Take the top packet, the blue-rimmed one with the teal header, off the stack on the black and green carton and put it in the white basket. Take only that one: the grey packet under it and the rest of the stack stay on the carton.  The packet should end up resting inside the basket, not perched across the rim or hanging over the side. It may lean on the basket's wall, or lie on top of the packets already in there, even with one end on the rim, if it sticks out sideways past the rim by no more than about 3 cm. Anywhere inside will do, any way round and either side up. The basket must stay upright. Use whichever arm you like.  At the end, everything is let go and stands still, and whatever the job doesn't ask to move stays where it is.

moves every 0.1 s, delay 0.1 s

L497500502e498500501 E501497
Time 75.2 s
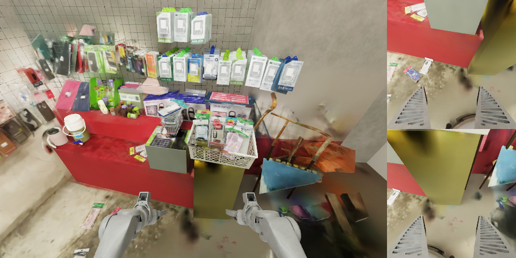C537 R562713356499585553600501501119e552611234 L449712356501586552600498501119e438611234 E500536

L488498507501501500500e493499503
L474495515503502499500e485498506
L459489524504502500500e478496509
L448483530505503500500e472494513
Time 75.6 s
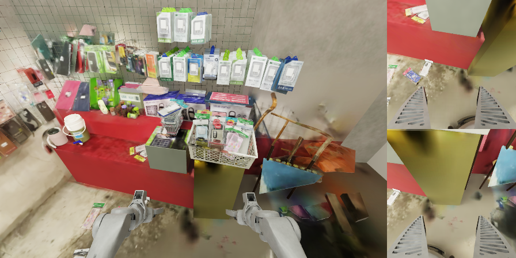C537 R562713356499585553600501501119e552611234 L443711359503585553600496499119e433610236 E500536

L439474536507504500500e467492515
L430465539508504501500e464488516
L426455540509505501500e462485518
L423444539509506500500e461481518
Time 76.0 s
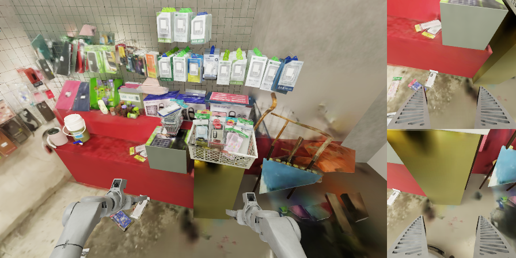C537 R562713356499585553600501501119e552611234 L418700373508579561600495494119e420606242 E500536

L422434536509506501500e461478518
L425424533510506501500e462475517
L430418527510506501500e465473514
L436415520510506501500e468472512
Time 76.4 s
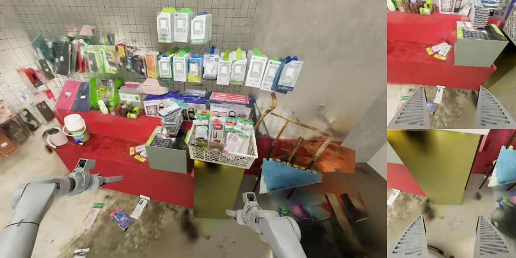C537 R562713356499585553600501501119e552611234 L389673385515571569599495484119e405597248 E500536

L444416513510506501500e471473510
L452421507508506502500e475474508
L462429503507506502500e479476507
L471439500506505501500e484480505
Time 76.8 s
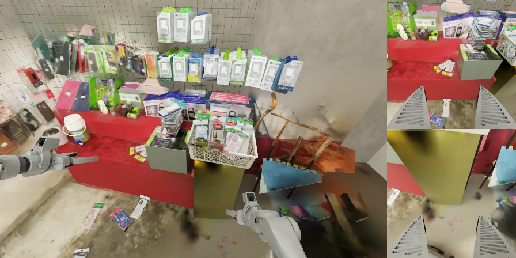C537 R562712356499585553600501501119e552611234 L368641389521562576597498475119e394587252 E500536

L479455498505503501500e489485502
L487472499503502501500e494491501
L495488500e497496501
L498496500
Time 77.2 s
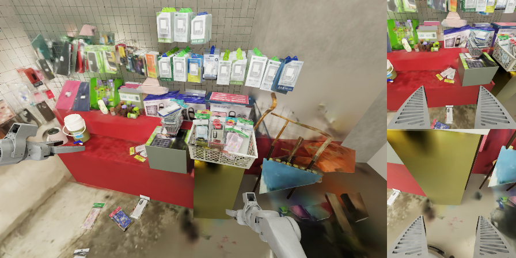C537 R562712356499585553600501501119e552611234 L361626389524558578596500471119e390582253 E500536

hold
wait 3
B504501494
B507502488
B511502483
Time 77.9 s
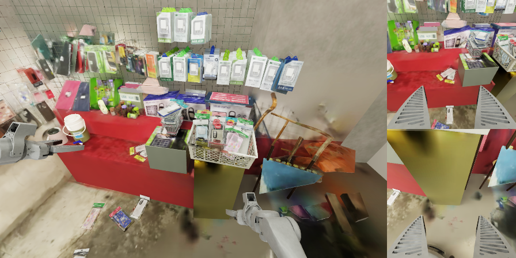C537 R562712356499585553600501500119e552611234 L361625389524558578596500471119e390581254 E500536

B514503481
B515504481
B516505481
B516505481
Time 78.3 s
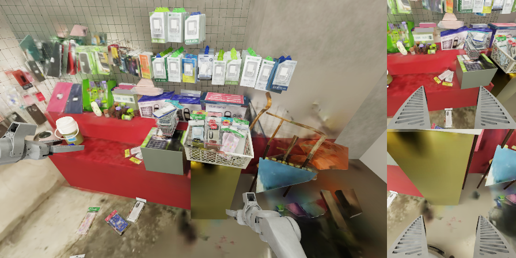C536 R561709353499585553600501500119e551607231 L361621387524558578596500471119e389578251 E500536

B516505480
B516505480
B516505480
B516505480
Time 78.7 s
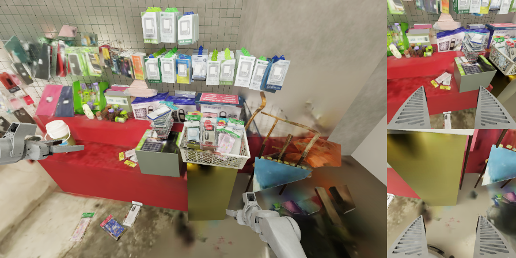C537 R562712350500585553600501499119e550610229 L362625386525558578595500469119e389581250 E500536

B516505481
B516505481
B516505481
B516505481
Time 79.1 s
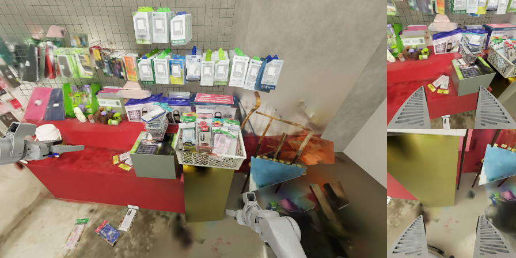C536 R564708352499585553600501500119e554607230 L363621386524558578596500470119e392577251 E500536

B515506481
B515506481
B515506480
B516505480
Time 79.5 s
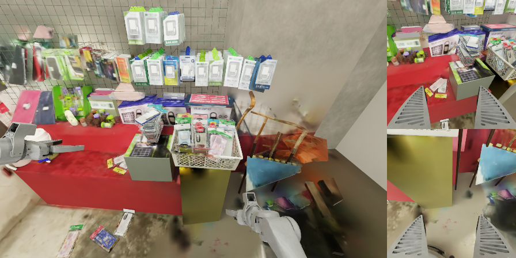C537 R561708351499585553600501500119e551606229 L360621384524558578596500471119e389577249 E500536

B516505480
B516505480
B516505481
B516505481
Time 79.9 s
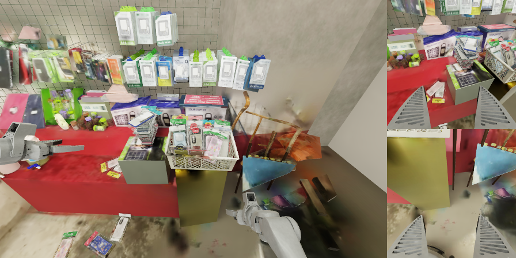C537 R562708353499585553600501499119e551606232 L362621389525558578595500470119e389577253 E500536

B516505481
B516505481
B515505480
B515506480
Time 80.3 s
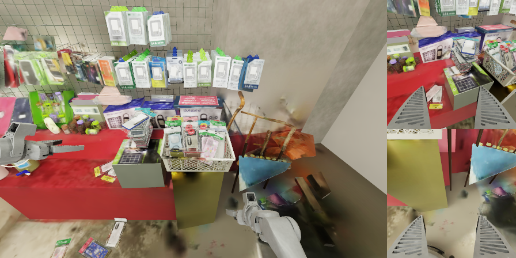C536 R563710350498585553600501501119e555608228 L362622382523558578596500472119e392579247 E500536

B515506480
B516506481
B516505481
B516505481
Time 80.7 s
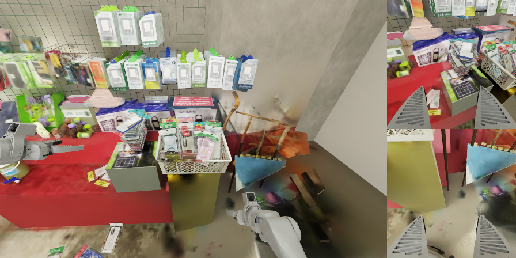C536 R562708352498585553600501501119e553606230 L361620384523558578596500471119e391577249 E500536

B516505481
B516505480
B516505480
B516505480
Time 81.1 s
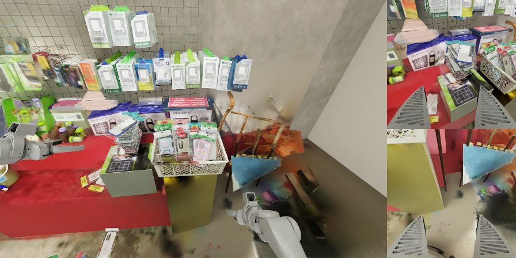C536 R563711350499585553600501499119e552609228 L363624385525558578595500470119e390580249 E500536

B515505480
B515504481
B515504481
B516504481
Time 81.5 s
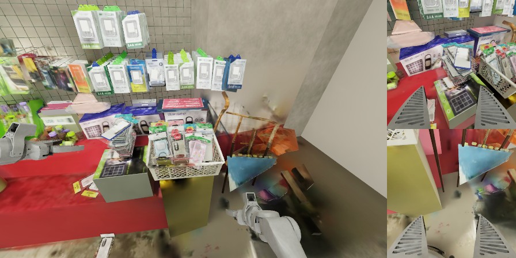C536 R564708354499585553600501500119e553606232 L363621388524558578595500470119e392577253 E500536

B516504481
B516504480
B516503480
B516503481
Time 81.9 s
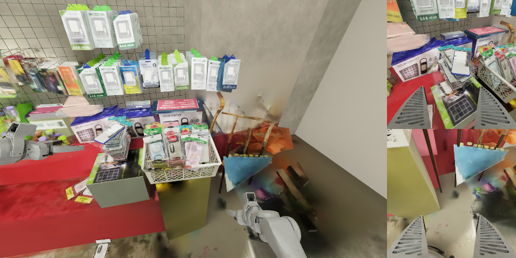C537 R562712351499585553600501500119e552610229 L361625385524558578596500470119e390581249 E500536

B517503481
B517503481
B517503480
B517503480
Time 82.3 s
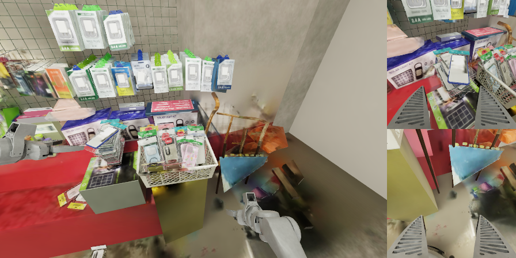C536 R561712353499585553600501501119e551610232 L360625386524558578596500471119e389581251 E500536

B516503480
B516503481
B516503481
B516503481
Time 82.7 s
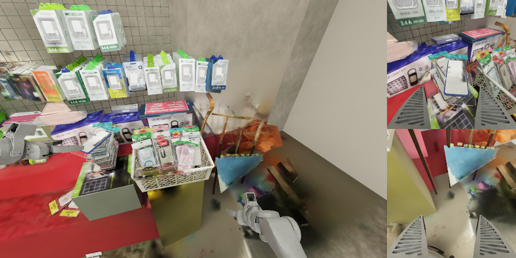C535 R564709354500585553600501499119e552607233 L364621391525558578595500469119e391578255 E500536

B517503480
B517503480
B513503486
B509502492
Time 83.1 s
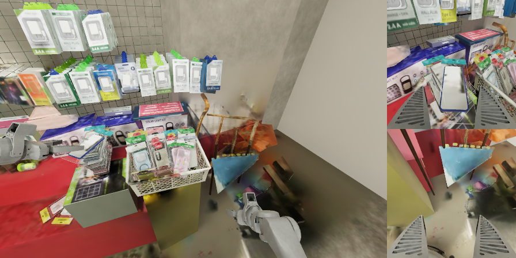C536 R561707356499585553600501500119e550605234 L360619390524558578596500470119e388576254 E500536

B505501496
hold
hold
hold
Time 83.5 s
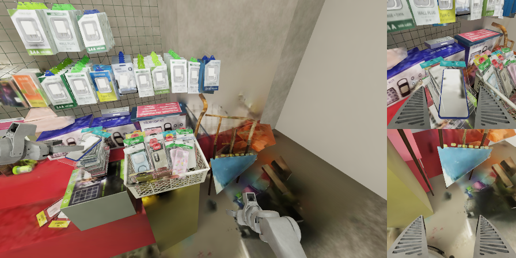C536 R560707356499585553600501500119e550605234 L360619389524558578596500471119e389576254 E500536

hold
L501502504499499501500e502501504
L504509512496499502500e504502516
L510514523494500503500e508501531
L513511531493500503500e510498541
L514504534493500504500e511495544
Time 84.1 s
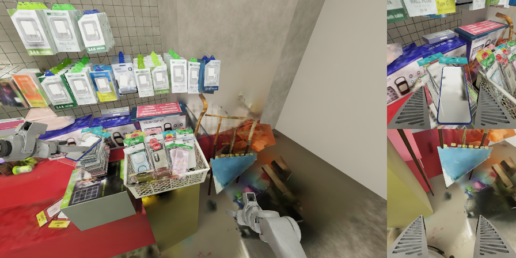C536 R560707356499585553600501500119e550605234 L361625394520565573596503471119e391576261 E500536

L512496531494500504500e510493539
L510493522497499502500e507494526
L505494511e503497510
L501498503
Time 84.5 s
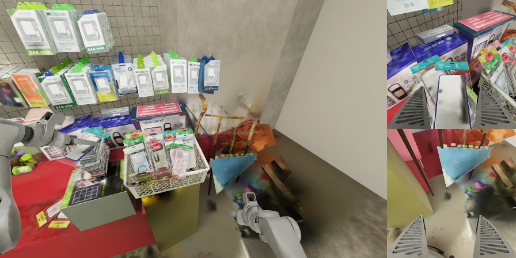C536 R560707356499585553600501500119e550605234 L366626404517571569595506471119e394574274 E500536

hold
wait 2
L500503504
L500507507
L502509506
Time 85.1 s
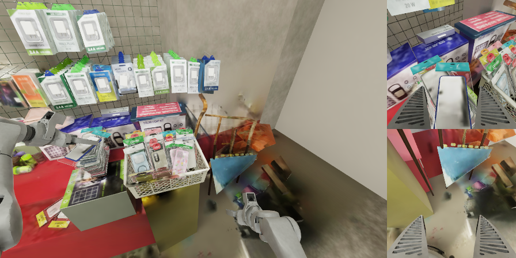C536 R560707356499585553600501500119e550605234 L365626405516571568596506472119e394574275 E500536

L502509505e494494497
L502508504e492492495
L495508498
L498505499
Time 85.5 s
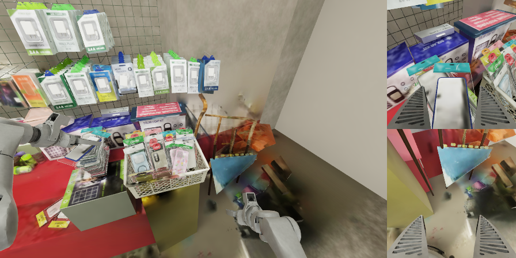C536 R560707356499585553600501500119e550605234 L367629407517570569596506471119e393572275 E500536

L501503500
L501501500500501500495e495496496
L501500500501501500495e495496496
L496501498500500501490
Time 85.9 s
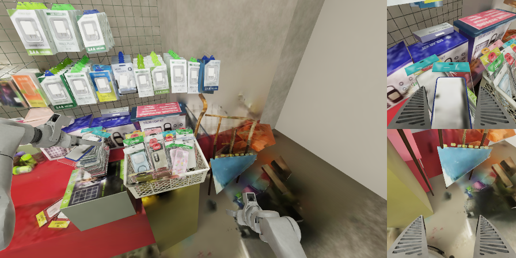C536 R560707356499585553600501500119e550605234 L367630407517571569595505471115e392571275 E500536

L499501499500500501490
L500500500500500500490
L500500500500500500495
L500500500500500500495
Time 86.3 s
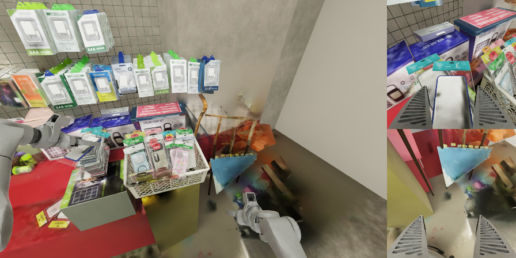C536 R560707356499585553600501500119e550605234 L366631407516571569595506471108e392571274 E500536

L500496500500500500495
L500492500500500500505
L500488498501500499500
L500486496502500499500
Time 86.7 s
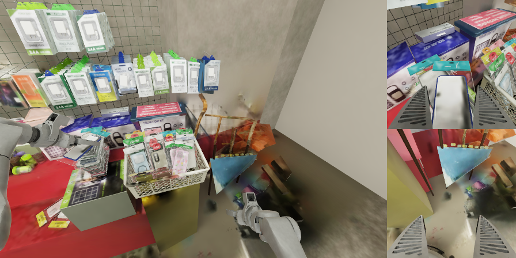C536 R560707356499585553600501500119e550605234 L366629407516571569595506471108e391571274 E500536

L498486494502500499500e491495486
L499487494502500499500e489493485
L494489492501499501500
L496490493501500500500
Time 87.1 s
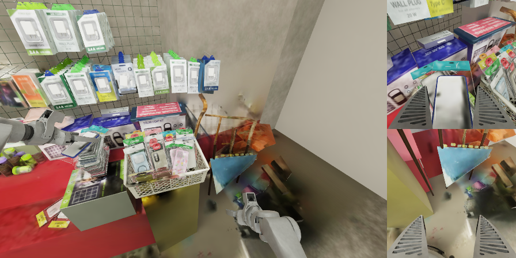C536 R560707356499585553600501500119e550605234 L366622405518568571595506471108e388569270 E500536

L498494496
L499498498
hold
hold
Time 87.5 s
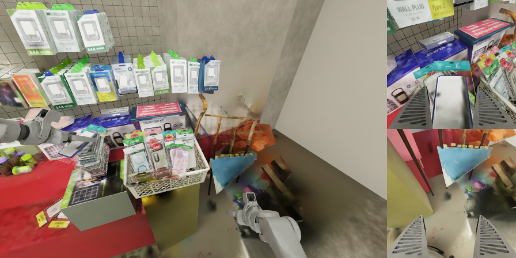C536 R560707356499585553600501500119e550605234 L365621404518567572595506471108e388569268 E500536

L502499502e501502499
L506498507502499500500e502503500
L513498515503499501500e503505501
L522500520503500501500e505505504
L530499526505500500500e507506506
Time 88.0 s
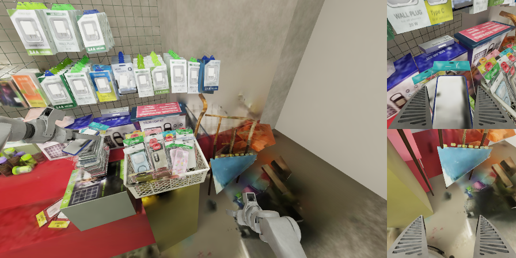C536 R560707356499585553600501500119e550605234 L369620408517565574596508471108e389570269 E500536

L537496531506499500500e508508508
L545496532505499500500e510508509
L553496532506500499500e511509511
L559493532506500499500e513509511
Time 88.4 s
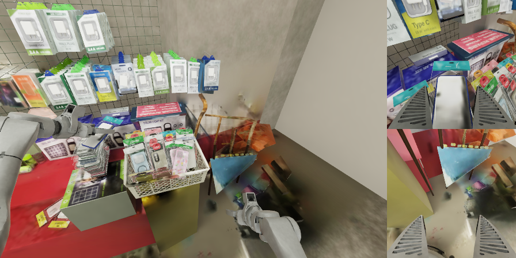C536 R560707356499585553600501500119e550605234 L385618421516559579596510473108e392573272 E500536

L566494529505499498500e514510512
L572493525505499497500e515510512
L576494519505500497500e516510511
L579495513503501496500e517510511
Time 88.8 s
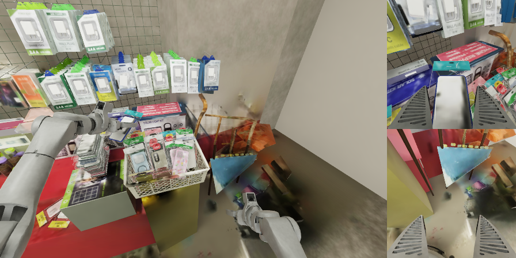C536 R560707356499585553600501500119e550605234 L412616432517552584596510475108e398577277 E500536

L581496507502501496500e518509512
L582495501502501497500e518509511
L581495494501501497500e518509510
L577495489500502497500e518508510
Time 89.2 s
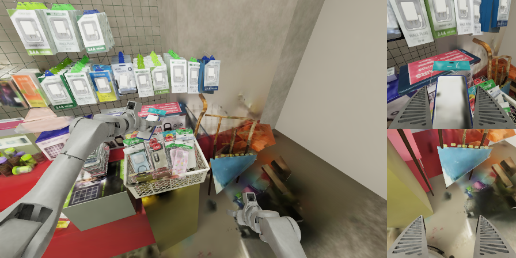C536 R560707356499585553600501500119e550605234 L445615434520548585597505474108e405581281 E500536

L574496484499502497500e517507510
L568496481499502498500e517506509
L561495479499503499500e516505508
L554495479499503499500e514504507
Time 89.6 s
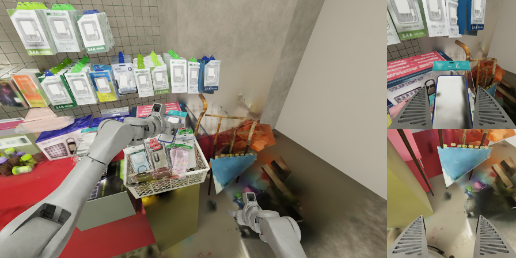C536 R560707356499585553600501500119e550605234 L471614428523549584596502472108e411584284 E500536

L546496480499502500500e512503506
L536496482499502500500e510503505
L526496487e508502503
L515498492e505501502
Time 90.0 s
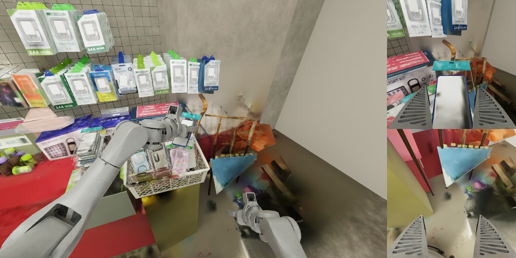C536 R560707356499585553600501500119e550605234 L491613419527550583595500469108e416585286 E500536

L507500496e502500501
L502500498
hold
hold
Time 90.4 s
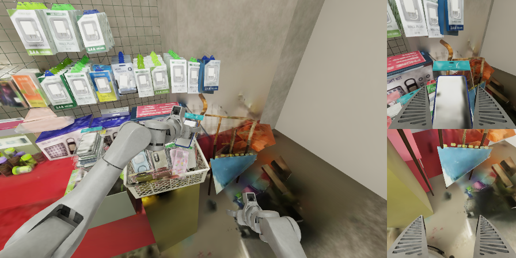C536 R560707356499585553600501500119e550605234 L494612418527550582595500469108e417586286 E500536

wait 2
L499506501499497500500
L497512502500493500500
L497516501500491500500
L497514500500492500500
L498513501500492500500
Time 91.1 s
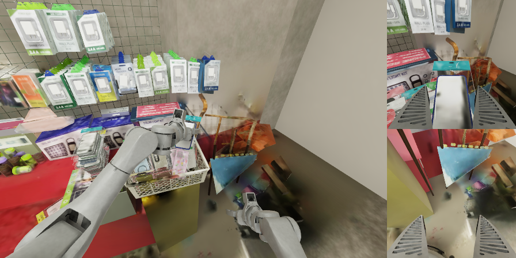C536 R560707356499585553600501500119e550605234 L492616418520550584597501477108e420588285 E500536

L497514502500491500500
L497514502500491499500
L497513502500492499500
L497513501500492500500
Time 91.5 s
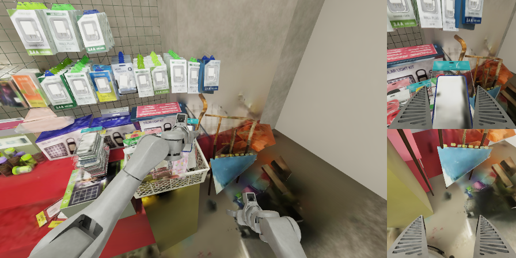C536 R560707356499585553600501500119e550605234 L490621419508550586600501490108e428592284 E500536

L497514501500491500500
L497514502500491499500
L498513501500492499500e524508493
L497513501500491500500e527508492
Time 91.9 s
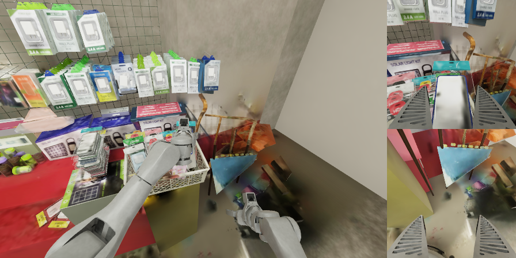C536 R560707356499585553600501500119e550605234 L488627420497550587600502502108e434594283 E500536

L499515500500491499500
L497515501500491499500
L498513501500492499500
L498512502501492500500e527502496
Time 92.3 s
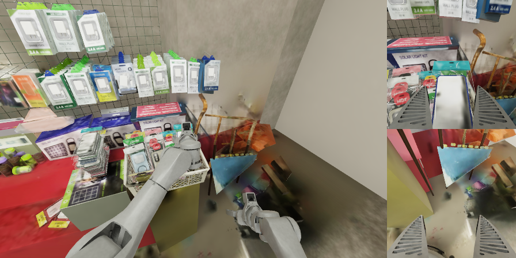C536 R560707356499585553600501500119e550605234 L486632421488550586599501514108e442596282 E500536

L497511503501491500500e529501497
L500516500499491499500
L498513501500492499500
L498510502502495500500
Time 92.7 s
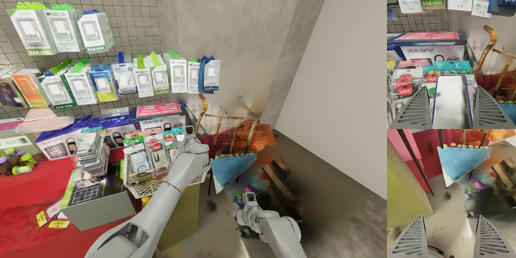C536 R560707356499585553600501500119e550605234 L484638421476550583596502527108e452596281 E500536

L499511500503498501500
L501513499504500501500e505503492
L500515498504500501500e504504491
L501517496
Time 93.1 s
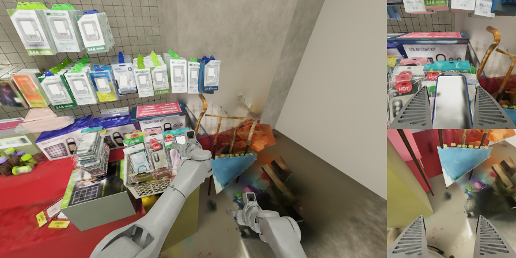C536 R560707356499585553600501500119e550605234 L484642421473545585596501530108e455596281 E500536

L501510498502500500500
L502508499503500501500
L501510498
L501511498502501501500
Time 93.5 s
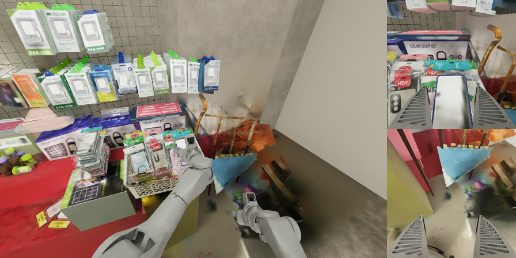C536 R560707356499585553600501500119e550605234 L484647421472543586595501530108e455596280 E500536

L501508500503501501500
L500509499
L501508499502500501500
L502505500
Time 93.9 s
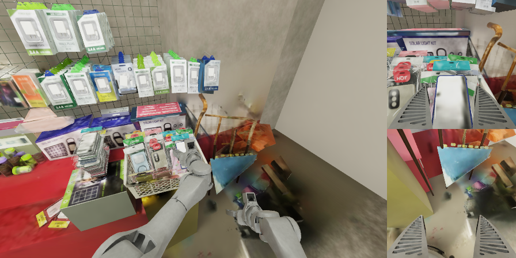C536 R560707356499585553600501500119e550605234 L484652420472541587595501530108e456596280 E500536

L502504500502500500500
L502501501
L502501500
L502501500
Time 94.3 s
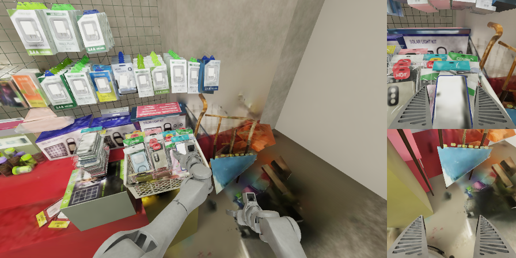C536 R560707356499585553600501500119e550605234 L484654419472539588595501530108e456596280 E500536

L503502499
L503502499
L503501500
L502501500
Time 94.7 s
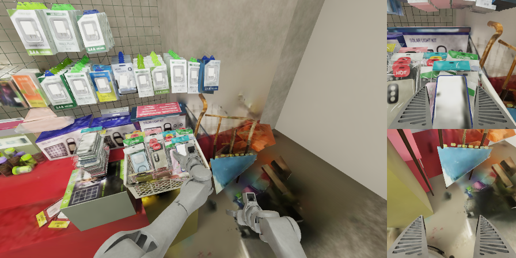C536 R560707356499585553600501500119e550605234 L484656419472539588595501530108e457596280 E500536

L502500500
L502501500
L502501500
L502501500
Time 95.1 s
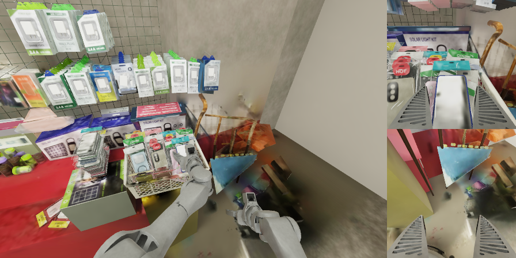C536 R560707356499585553600501500119e550605234 L484656418472539588595501530108e457596280 E500536

L503500500
L503501500
L502501500
L502501500
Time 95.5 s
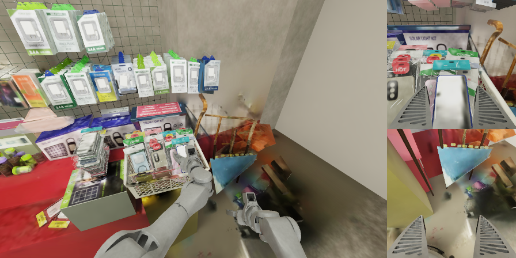C536 R560707356499585553600501500119e550605234 L484658418472539588595501530108e457596280 E500536

L502500500
L502500500
L503500500
L503499500
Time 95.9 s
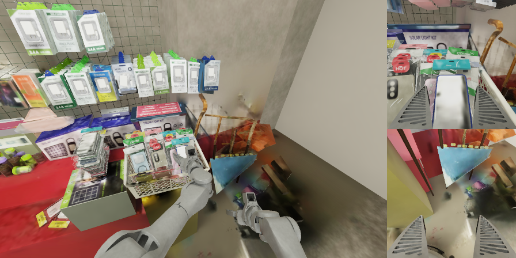C536 R560707356499585553600501500119e550605234 L484658418472539588595501530108e457596281 E500536

L502499500
L502499500
L502499500
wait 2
L501499500501501500514
L500500500501500500513
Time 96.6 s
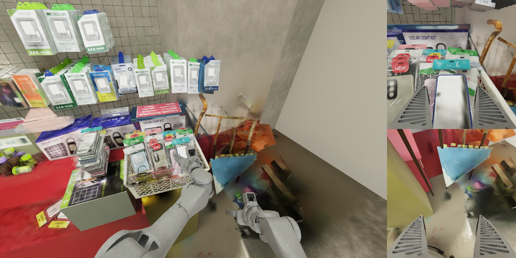C536 R560707356499585553600501500119e550605234 L485658418472539588595501530109e457595281 E500536

L498500500500500501509
hold
hold
hold
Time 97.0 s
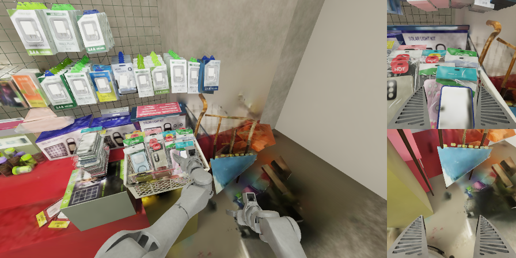C536 R560707356499585553600501500119e550605234 L485658418472538588596501530119e457596280 E500536

hold
L500498498
L501495497
L502492494
L503491491
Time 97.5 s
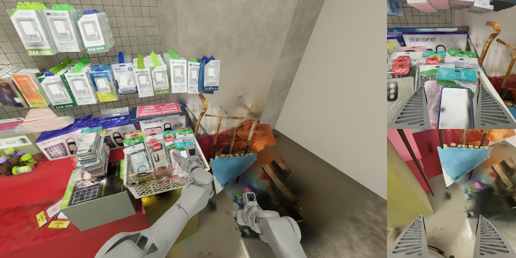C536 R560707356499585553600501500119e550605234 L485656417472538588596501530119e457596279 E500536

L503490490
L503491489499500499500
L503491489
L503491489
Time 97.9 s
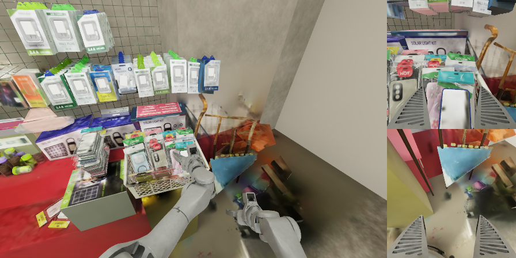C536 R560707356499585553600501500119e550605234 L486651414472538588596501530119e456599275 E500536

L502494492
L502494492
L503492491499500500500
L503490490
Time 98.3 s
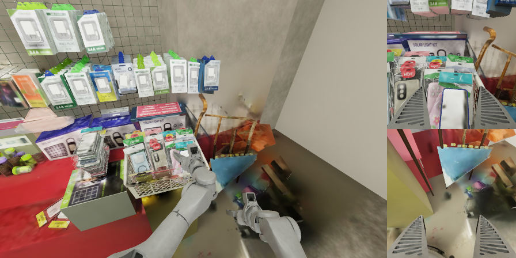C536 R560707356499585553600501500119e550605234 L487648411472539588596501530119e456600271 E500536

L503490490
L503490489499500499500e506504485
L503490489e508504485
L503495491
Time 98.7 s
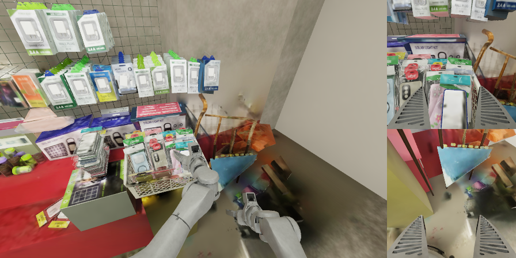C536 R560707356499585553600501500119e550605234 L488644408472539588596501529119e456601267 E500536

L501499496
hold
hold
hold
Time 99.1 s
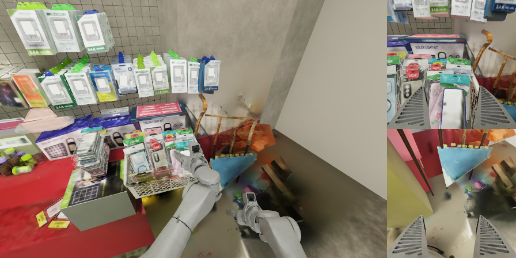C536 R560707356499585553600501500119e550605234 L489642406473540588596500529119e457602265 E500536

hold
hold
hold
hold
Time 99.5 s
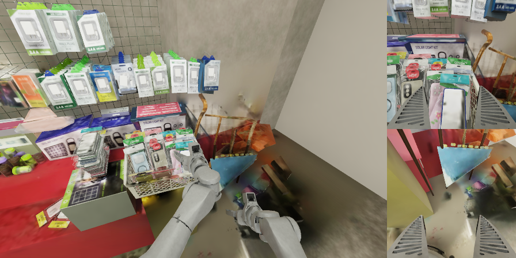C536 R560707356499585553600501500119e550605234 L489642406473540588596500529119e457602265 E500536

hold
hold
hold
hold
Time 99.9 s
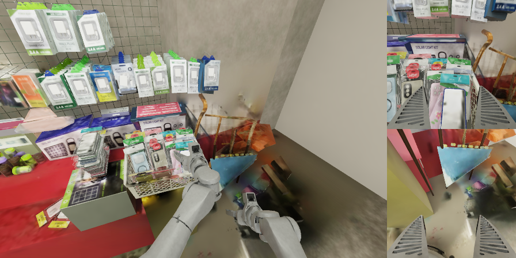C536 R560707356499585553600501500119e550605234 L489642406473540587596500530119e457602265 E500536

hold
hold
hold
hold
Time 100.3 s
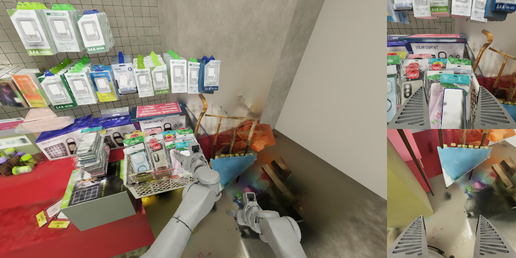C536 R560707356499585553600501500119e550605234 L489642406473540587596500530119e457602265 E500536

done
